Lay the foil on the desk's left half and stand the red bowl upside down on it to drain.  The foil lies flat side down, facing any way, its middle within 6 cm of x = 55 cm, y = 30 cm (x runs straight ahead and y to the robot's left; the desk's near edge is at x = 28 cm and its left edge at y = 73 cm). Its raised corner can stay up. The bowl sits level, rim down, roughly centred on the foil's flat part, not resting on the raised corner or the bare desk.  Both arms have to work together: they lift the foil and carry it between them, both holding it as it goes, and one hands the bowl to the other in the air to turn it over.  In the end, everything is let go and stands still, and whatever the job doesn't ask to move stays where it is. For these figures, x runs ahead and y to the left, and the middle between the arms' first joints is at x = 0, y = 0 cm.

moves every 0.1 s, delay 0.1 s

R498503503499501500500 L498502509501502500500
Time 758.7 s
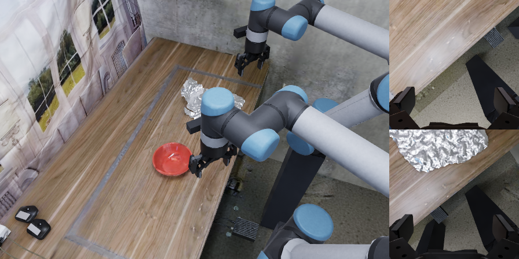C550 R561701495501600501588499548085 L519701379502600501589498545085

R496506505498502501500 L496504517502504500500
R492511510495504502500 L492509535505507500500
R490515513494505502500 L490511546506510499500
R487522518491507502492 L487516561508513499493
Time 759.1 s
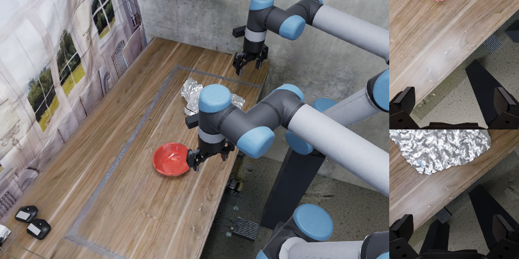C550 R559703497499600498589502546085 L517702388501600505592497539085

R485526521490509502492 L486518569508515499493
R481531525488511503488 L484519574510516500489
R479533527487512504495 L484519575509516499500
R478536529486512504491 L484519574510516499492
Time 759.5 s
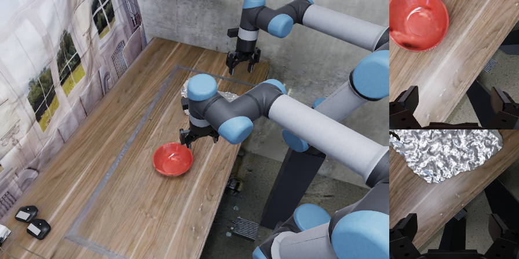C550 R553712505494599486593511534075 L512708413504599516598493521076

R479536529486512504495 L485520575509516499500
R478536529486512504490 L485519575510517500493
R478534529486512504495 L485519575509516500500
R477534530486512504490 L484519575510516499493
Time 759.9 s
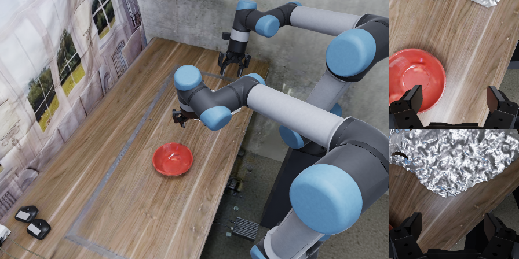C550 R545724516485594470596521517065 L506714440509596527600491500068

R477534530486512504495 L485520574509516499500
R477534530486513504490 L485520574509517499493
R477533531486513504495 L485519574509516499500
R478533531487512504490 L484519575510516499493
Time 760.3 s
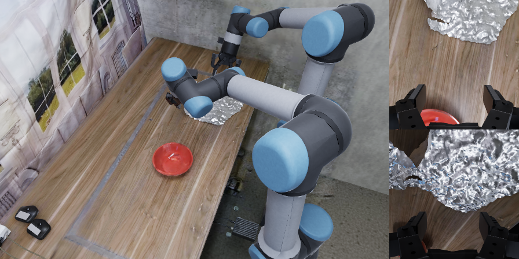C550 R536736527474587458596527498055 L500721468516592536597492478061

R478533530487512504495 L485520574510516499500
R480531527488511504492 L485521574510517500493
R481528525488510504500 L485521574509516499500
R485523521490508503494 L487518566508514499494
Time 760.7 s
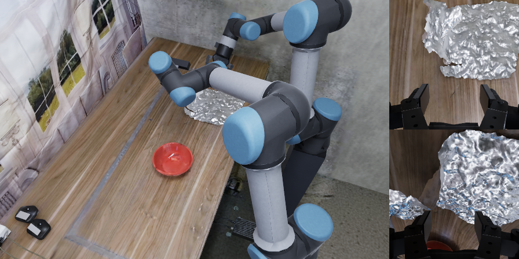C550 R528747538463578449593531479046 L494727495524587544591496458054

R487520518492507502500 L489517558507513499500
R491514512494506501500 L493513541505509500500
R493511509496504501500 L495511531504507500500
R497506504497502501500 L499507514501503499500
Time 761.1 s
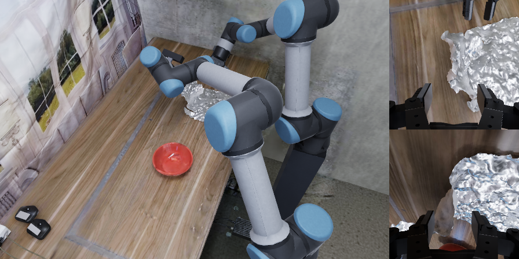C550 R523754544456572446590531469041 L489732515531582547583500445049

R500504502 L500505506
R501502500 L502504499
L501504500
L501504500
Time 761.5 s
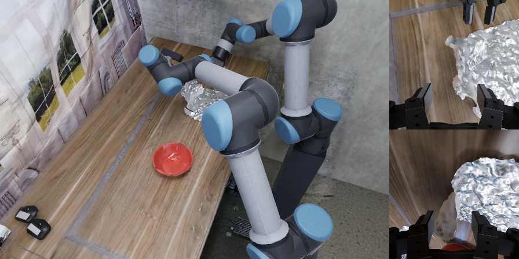C550 R523755545455570445589531467041 L489732518532582547582500443049

L501503500
L502503499
L502503499
L501503499
L501502500
L501502500
L501502500
L501502499
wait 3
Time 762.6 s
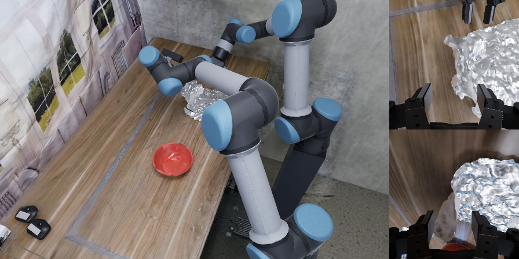C550 R523755545455570445589531467041 L489733517533582547582500443049

hold
R498505495 L503507503
R495510490 L507513506
R490518483 L511523511
R486522480 L513529514
R486522481 L512529515
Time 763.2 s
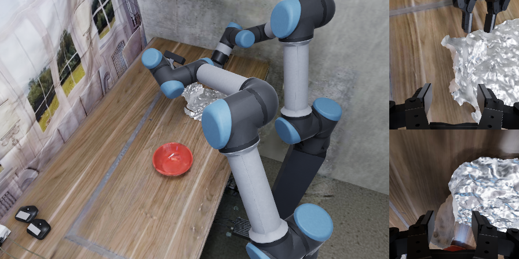C550 R521759541455570445589531467041 L492738520533582547582500443049

R488518484 L510525513
R491514488500499500495 L507520510500499501487
R491512489500499500495 L506517508500499501487
R494507494500499500481 L503510505500500500473
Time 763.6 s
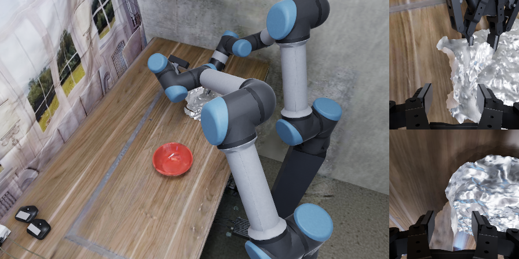C550 R517766536455570445589531467038 L496746525532582547582500443043

R497503496501500500486 L501506502499500500485
R499500499501500500477 L500502500499500500477
R499499499501500500491 L500502500500500500491
R499498500500500500486 L500500500500500500487
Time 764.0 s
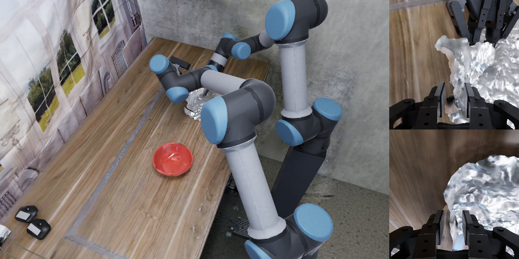C550 R516767535455570445589531467017 L496748525532582547582500443018

R499499500500500500495 L500500500500500500494
R498499500500500500487 L500500500500500500487
R498499500501499500489 L500500501500500500488
R498498500501499500489 L500500501500500500488
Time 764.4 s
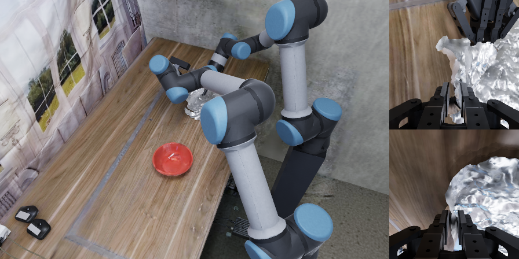C550 R516768535455570445589530467010 L496748525532582547582500443012

R499499500501499500490 L501500500500500500488
R498498500
R498498500
R498498500
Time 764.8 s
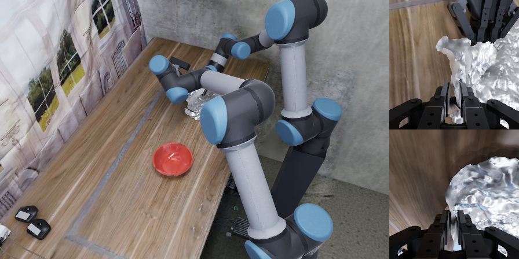C550 R516768535456571445590530467010 L496749525532582547583500444011

R498498500
R498498500
R498498500
R497490498 L500491499
R496482497 L499482497
R494464493 L497465494
R493452491 L496453491
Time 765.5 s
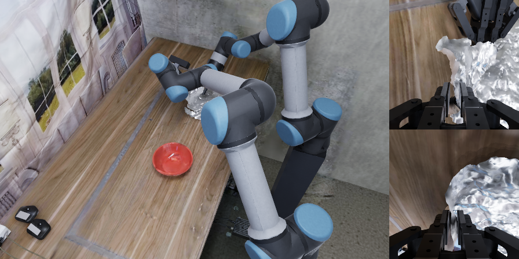C550 R516764534456571444590530467009 L496745525532582547583500444011

R488445481 L491446481
R484447473 L487448473
R476462456501501501491 L479463457
R471477445 L474477446
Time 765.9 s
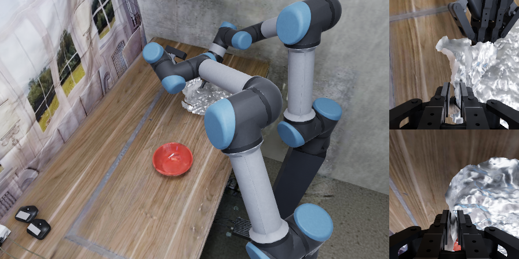C550 R512748526456571444590530467009 L492729517532582547583500444011

R466490435 L469490436500501500490
R466493433 L469494434
R466496431 L468496433500502500490
R466496431501501501491 L469496432
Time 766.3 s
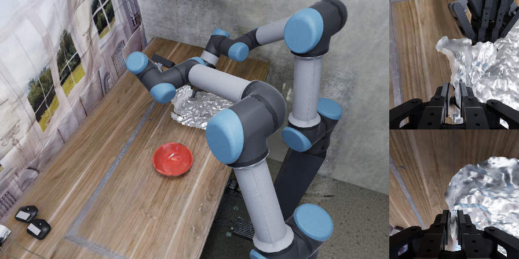C550 R501744503456571445589530466009 L480726494533582546582499443011

R466496431 L468496432
R466496431 L469497432501501500490
R466497431500501501491 L468497432
R466498431 L469498432
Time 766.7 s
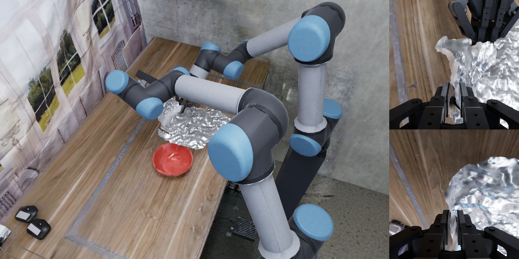C550 R489744478455571446589530465009 L468725470533582546581500442011

R466498431 L469498432500501500490
R466498431 L469498432
R466497431501501500491 L468497432500502500490
R466497431 L468497433
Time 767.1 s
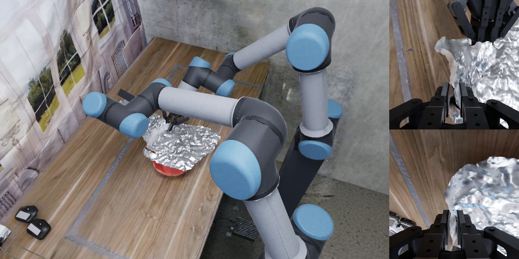C550 R476744453454570446588530464009 L456725445534582546581500441010

R466498431 L468498433
R466499431 L468499433
R466499431500501501491 L468499433500501500490
R466499432 L468499434
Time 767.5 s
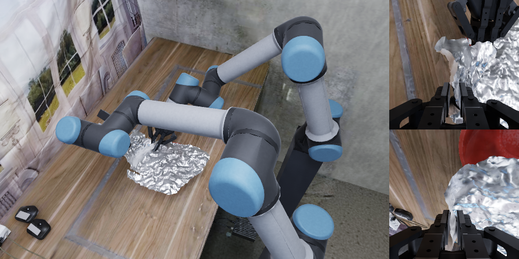C550 R464743428454571447588530463009 L444725420534582546580500440010

R467500432 L468500434500502500490
R467501433501501500491 L468501434
R475516449 L476517450
R483531465 L484531466
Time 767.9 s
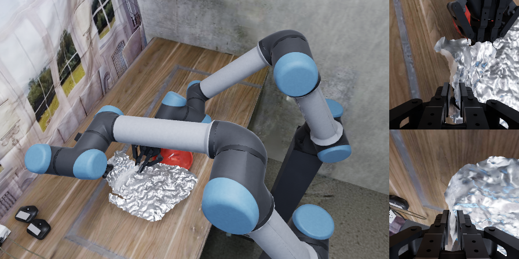C550 R453744404453571447587531462009 L432725396535582545579500438010

R493542486 L494542487
R497542495 L498542496
R500535500 L501535501
R500528500 L501528501
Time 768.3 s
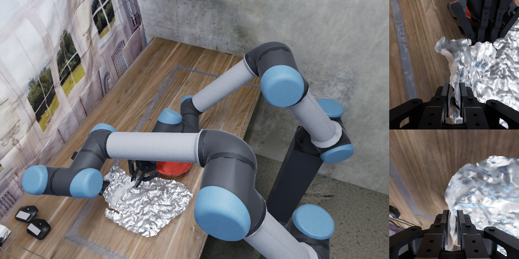C550 R450758399452571448587531462009 L429739391535582545579501438010

R500521500 L501521501
R500520500 L501520500
R500512499 L501513500
R500506499 L501506500
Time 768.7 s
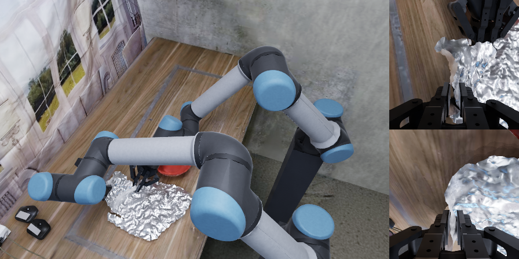C550 R450766399452571448587531462009 L429747391535582545579501438010

hold
hold
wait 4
R500500500500500500523 L501501500500501499522
R500500500500500500523 L501501500500501499522
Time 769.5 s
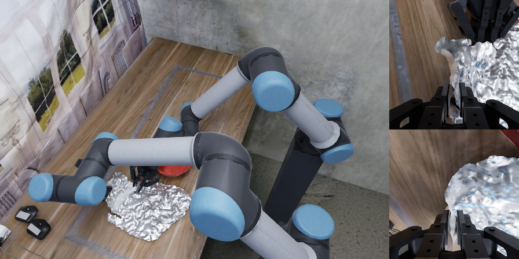C550 R450766399452571448587531462009 L429747391535582545579500438010

R500500499500500500523 L501501500500500500522
R499500499500500500513 L501501501500500500512
L500500501
L499498501
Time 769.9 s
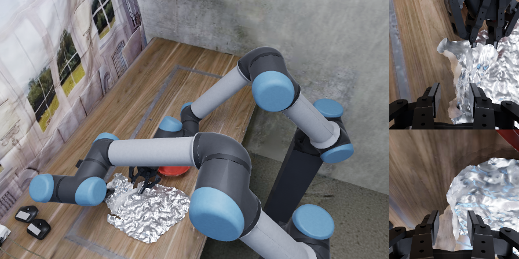C550 R450767399453571448587530462031 L430748391536582545578500438032

hold
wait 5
R504493504 L497492496
R509487509 L494485492
R518474519 L487470483
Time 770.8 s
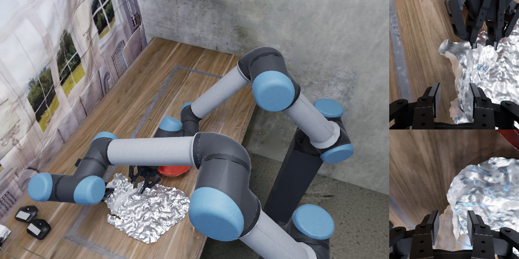C550 R451766399453571448587530462031 L429746390536582545578500438032

R523465526 L483461477
R532463536504494503500 L479454472
R538469542509488505500 L479455472
R544483548516478509500 L483465477
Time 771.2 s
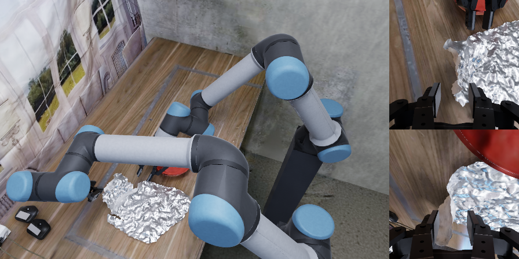C550 R460756409454572448588532466031 L423732383536582545578500438032

R546493550519472511500 L488475483
R547501551521468512505 L495489491
R547501551522468512505 L498496495
R547502551522468512506 L500502497
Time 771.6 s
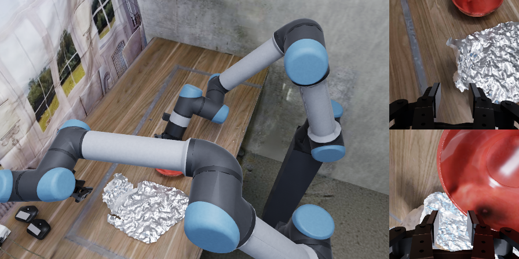C550 R477754427462579451588547508034 L419723378536582545578500438032

R547502551522468511500 L500501497
R542501546519471510500 L500501498
R537500540517475509500 L500501498
R527500529512482507500 L499500498
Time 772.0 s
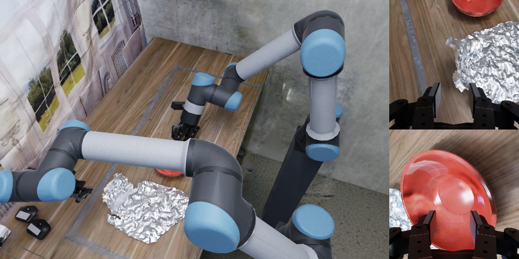C550 R493755444469586460569550552038 L419723378536582545578500438032

R521500521510487505500 L499500498
R510499511505494503500 L500500498
R505499505502498501500 L500501498
R501498501 L500501498
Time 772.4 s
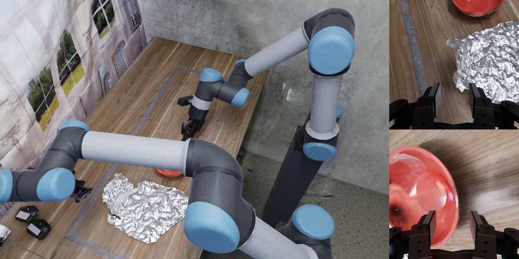C550 R499756451470588464557547567038 L419723378536582545578500438032

L500500498
L500500498
L500500498
L500500498
L500500498
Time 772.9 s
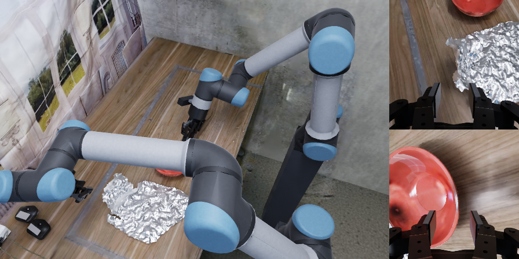C550 R499756451470588464558547567038 L419723378536581545578500438032

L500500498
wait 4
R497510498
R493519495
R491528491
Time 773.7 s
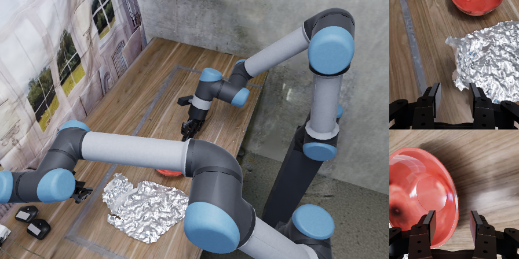C550 R499757451469588464558547567038 L419723377536582545578500438032

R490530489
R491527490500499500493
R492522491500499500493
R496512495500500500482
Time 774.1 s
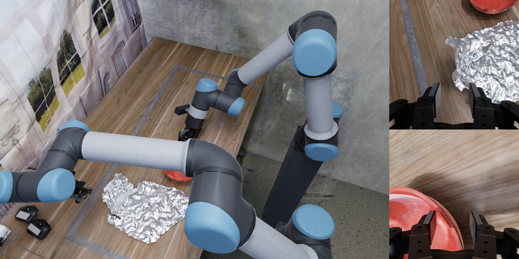C550 R496767448469588464557547567034 L419723377536582545578500438032

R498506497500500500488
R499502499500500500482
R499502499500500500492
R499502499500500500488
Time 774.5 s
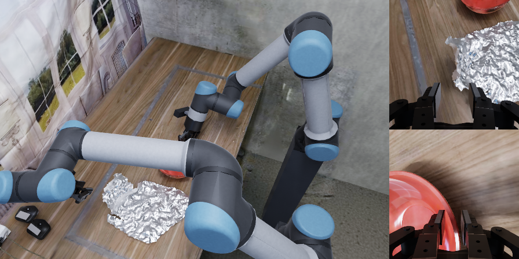C550 R495768447469588464557547567016 L419723377536582545578500438032

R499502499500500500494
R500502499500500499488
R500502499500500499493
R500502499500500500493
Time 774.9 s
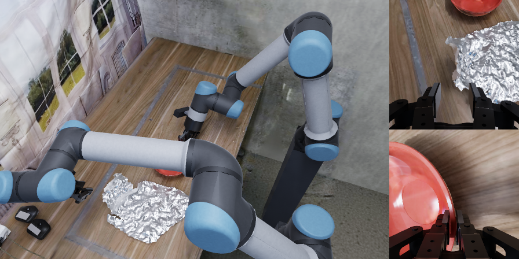C550 R495768447469588464558547567006 L419723377536582545578500438032

R499502499500500500494
R499502499
R500502499
R500502499
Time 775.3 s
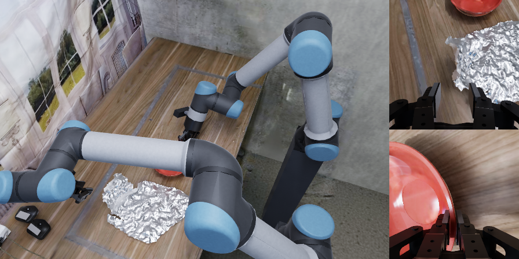C550 R495768447469588464558547567006 L419723377536582545578500438032

R500502499
R500502499
R500502499
R500502499
hold
R500494500 L505499501499501499500
R500486500 L510498503499501497500
R500473498499499498494 L519496506499503494500
R500465497498498496494 L525495508499504492500
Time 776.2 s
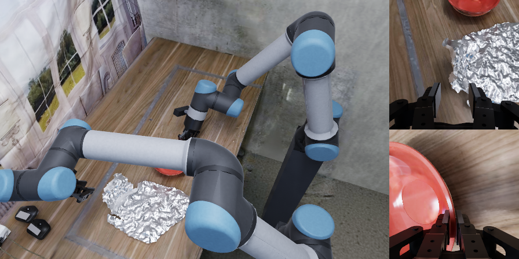C550 R495766447470588464558547567006 L421723378538581544578498437032

R502462492493496487494 L536493511498506490500
R503464487489494480494 L542492513497507489500
R505468483485491472494 L549490516497509486505
R505471481484490470494 L551489517497509485505
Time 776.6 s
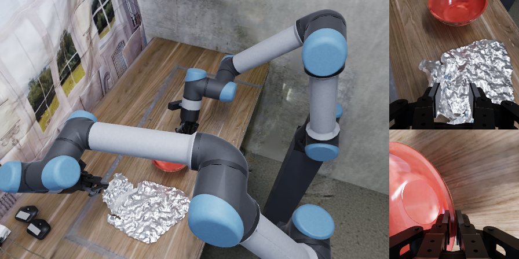C550 R497753443490588454563542565006 L434720381551577539572486432032

R506474480483490469494 L554489517497509484506
R505475480483491469494 L554489516497509485500
R506475480483491469494 L554489516497510484500
R505475481483490468494 L554489517497510484500
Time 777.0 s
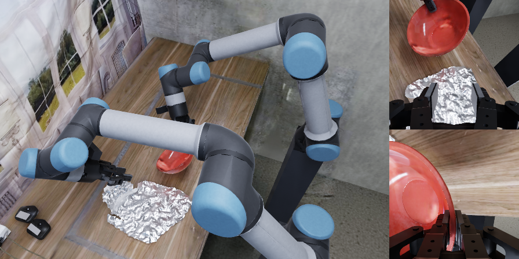C550 R499743436529572437570529566006 L454716387569566529560470426038

R505476481483490469494 L551489516497509485500
R505477481483490469494 L548490515497508487500
R504480483485492473494 L540491512498507489500
R504482485487493476494 L534493510498506490500
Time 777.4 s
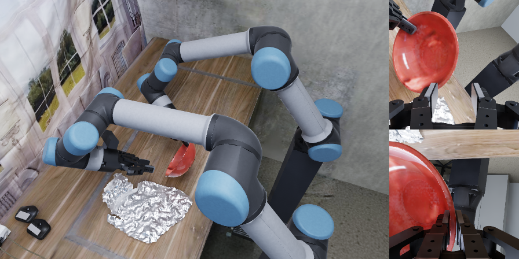C550 R502734429560539430570515570006 L472712392583553518545457421038

R502487490491495483494 L524495507499504493500
R502491492494496487494 L518496506499503495500
R500497496497498494494 L509498504500502497500
L504499503
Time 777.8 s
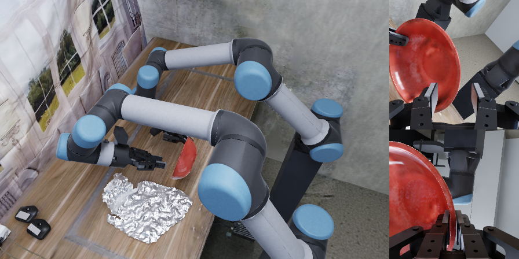C550 R502729426571517431568508572006 L480711394588546513537453420038

hold
hold
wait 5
L506503501499502500500
L512506501499504499500
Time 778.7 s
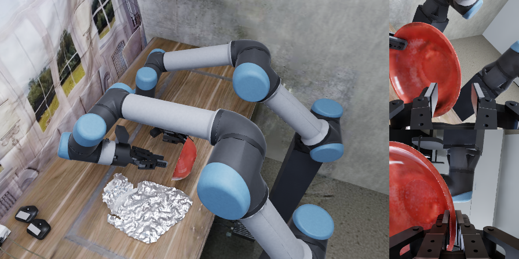C550 R502729426571515431568508573006 L481711394588545512536452420038

L522510502499505499500
L527512502499505499500
L526511501499503500500
L521509500
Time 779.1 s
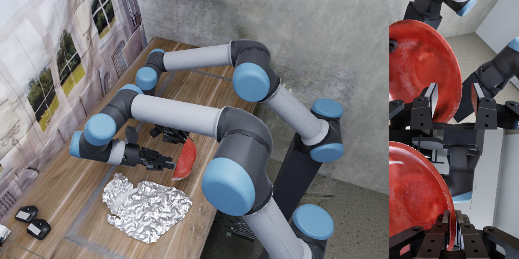C550 R502729426571515431568508573006 L489715395590544507530450419038

L516506500500500501488
L515505501500500501488
L509502500500500501479
L504500500500500500490
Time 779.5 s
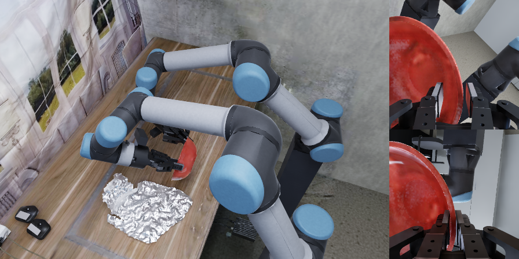C550 R502729426571515431568508573006 L495718396590544506530450419026

L501498499500500500486
L501498499500500500494
L501499500500500501491
L500499500500500501495
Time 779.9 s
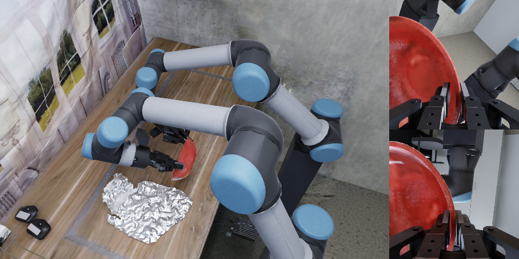C550 R502729426571515432568508573006 L495718395590543506529450419011

L500499501500500501490
L500499501501500500493
L500500501501500500493
L500500502500500500494
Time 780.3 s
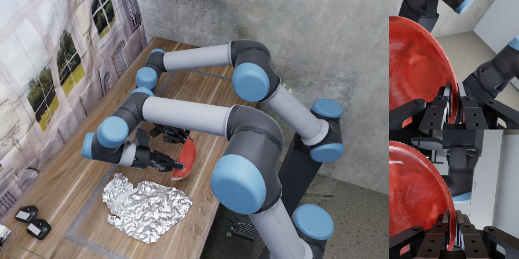C550 R502729426571515432568508573006 L495718395590544505529450418006

L500500502
hold
hold
hold
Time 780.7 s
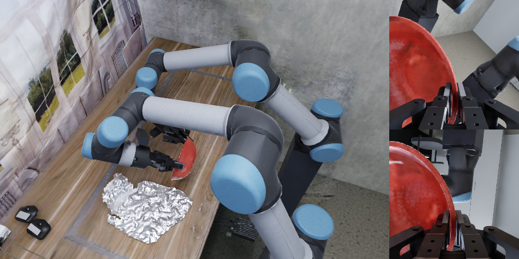C550 R502729426571515432568508573006 L495717395590544505529450419006

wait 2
R500499499500500500526
R500499499500500500526
R500499499500500500526
R500499499500501500515
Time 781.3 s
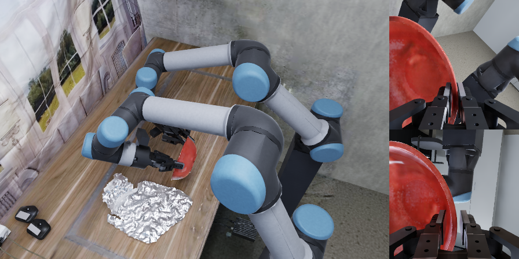C550 R502729426571515432568508573022 L495717395590544505529450419006

hold
hold
R501498500
R501498501
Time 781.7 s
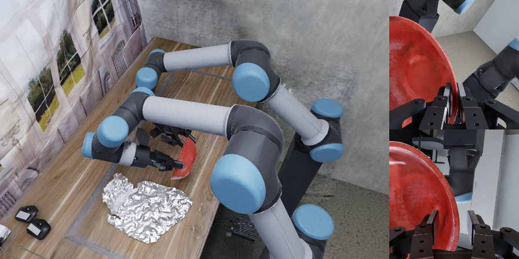C550 R502729426571515431568508572032 L495718396590544505529450419006

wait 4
R494498506
R487497512
R476495522
R470495529
R472496527 L498501498498497497494
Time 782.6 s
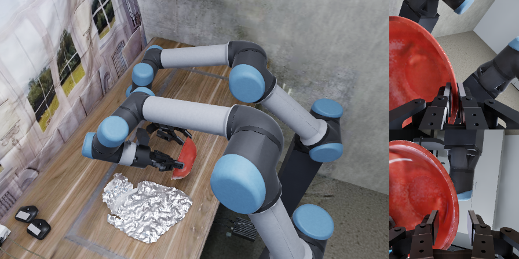C550 R497727431571516431568508572032 L495718396590544505529450419006

R479498521 L496502496496494494494
R489500511 L490504493492488487494
R495502505 L487504491489484483494
R500503501 L482506488485479477494
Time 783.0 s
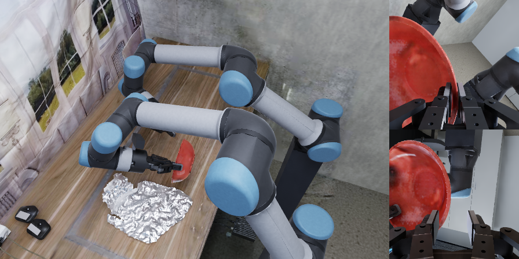C550 R490725437571516431569508572032 L493719394593535512531441425006

R500503501 L480507487482477474494
R500503501 L477508486481475472494
R500502500 L477508487481475473494
R500502500 L477508486482475473494
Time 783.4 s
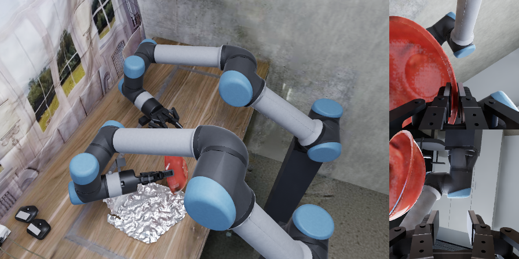C550 R490726437571516431569508572032 L486721390593509535526417450006

R500502500 L477509486482475472494
R500502500 L477509486482476473494
R500502500 L478509487482476474494
R500502500 L482512491487482480494
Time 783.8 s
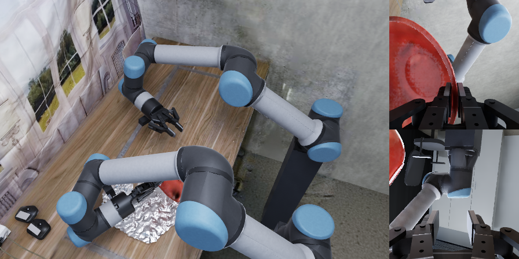C550 R490726437571516431569508572032 L477725385578490562506403477006

L485515494491487485494
L489520497495493492494
L490522498496495495494
L493524500499498498494
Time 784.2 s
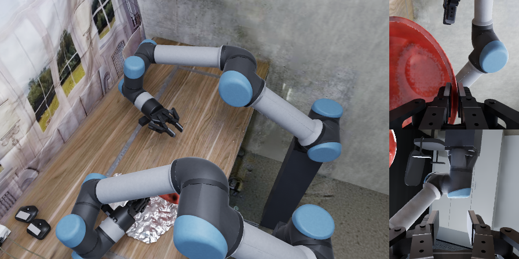C550 R490726437571516431569508572032 L472730383565486575492401488006

L493524501
L496515501
L498506500
hold
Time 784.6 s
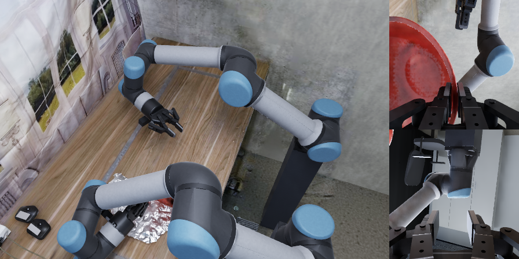C550 R490726437571515431569508572032 L470738383564485576491401489006

hold
L500500500
L500501500
L500502500
L500503500
L500502500
L500503500
L500503500
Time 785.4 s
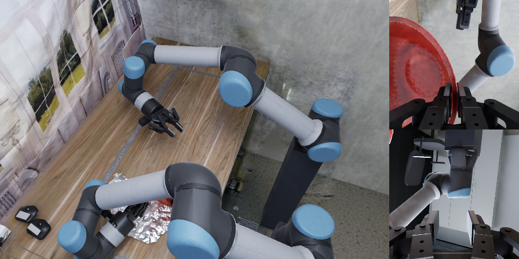C550 R490726437571515431569508572032 L470738383564486576491401489006

L500504500
L500500500
hold
hold
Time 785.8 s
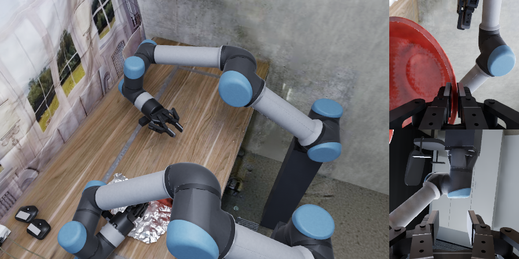C550 R490726438571515431569508572032 L470739383564485576491401489006

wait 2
L499501498497500503514
L497502497494500505505
L495503494488500510514
L493503492484500513505
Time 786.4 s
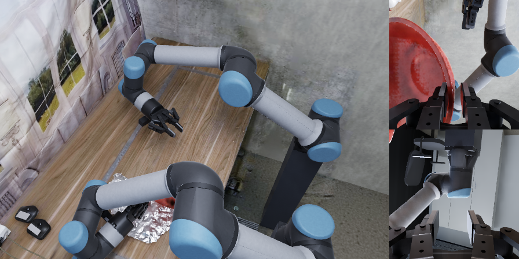C550 R490726438571515431569508572032 L470740383564492576495400494013

L492506489479500517517
L491508488478500519510
L491512488477499519518
L491514489478499518510
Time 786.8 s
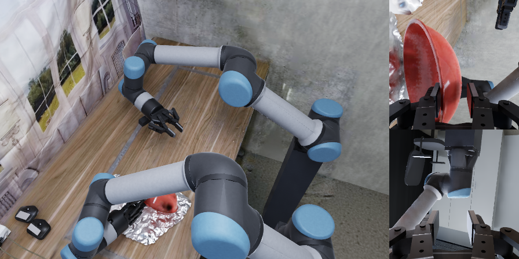C550 R490726438571515431569508572032 L466743379563525574516403519028

L493518490481499515518
L494519491485500513509
L495520493491500508517
L495519494495500504509
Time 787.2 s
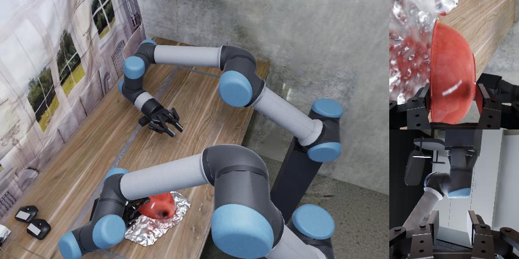C550 R490726438571515431569508572032 L464750375555552566533415540047

L497518497499500501518
L499519498500500500510
L501517499500500499518
L502515500500500499509
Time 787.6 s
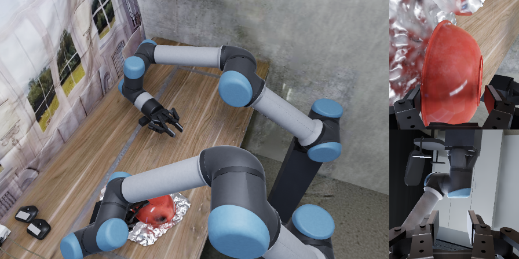C550 R490726438571515431569508572032 L462757375554555564535416542065

L503510502500500500517
L504507503500500500510
L500503499500500500509
L496501495
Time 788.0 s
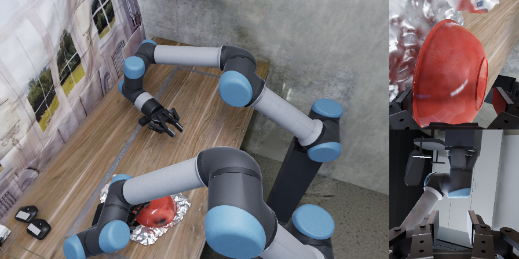C550 R490726438571515431569508572032 L463760375554555564535416542083

L492500491
L492501490
L491501488
L491501487
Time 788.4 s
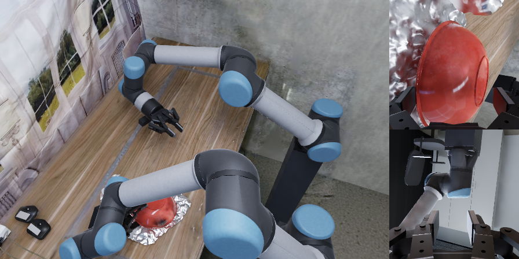C550 R490726438571515431569508572032 L461760372554555564535416541083

L490501487
L490501487
L494501491
L498501495
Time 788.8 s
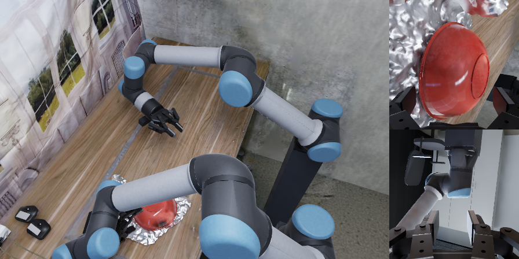C550 R490726438571515431569508572032 L457760368554555565535416541083

hold
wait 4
L496495496
L493489492
L487478484
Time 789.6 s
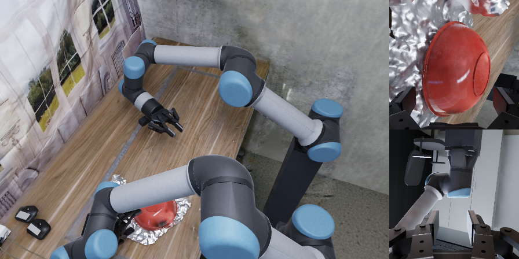C550 R490726438571515431569508572032 L456759366554554564535416541083

L483470479
L479465476
L479465476
L483473481
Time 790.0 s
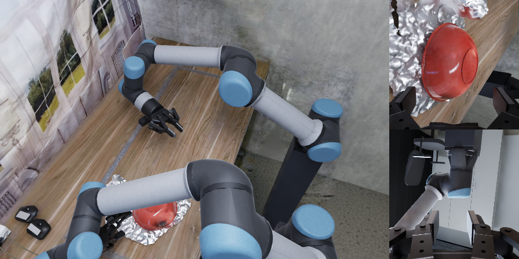C550 R490726438571515431569508572032 L450749359554554564535416541083

L488480486
L494491494
L497496497
hold
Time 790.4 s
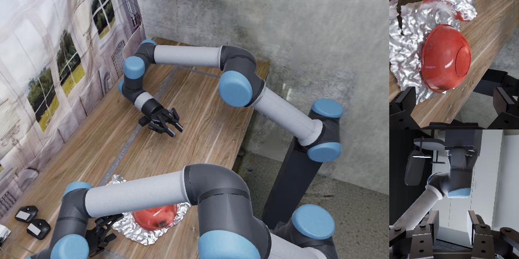C550 R490726438571515431569508572032 L446742354554554564535416541083

hold
hold
hold
hold
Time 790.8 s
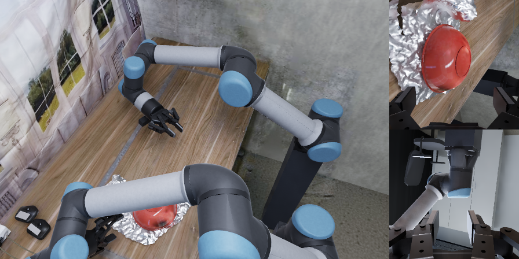C550 R490726438571515431569508572032 L446742354554554564535416541083

hold
hold
hold
hold
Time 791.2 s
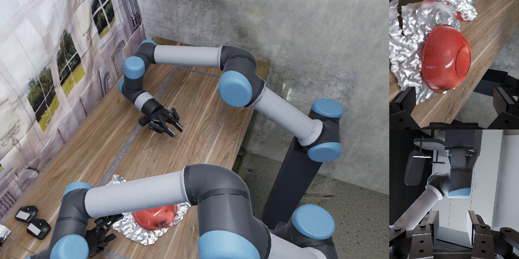C550 R490726438571515431569508572032 L446742354554554564535416541083

hold
hold
hold
hold
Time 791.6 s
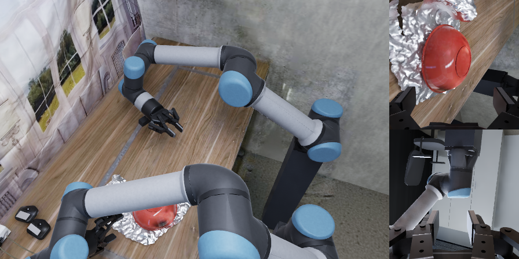C550 R490726438571515431569508572032 L446742354554554564535416541083

done
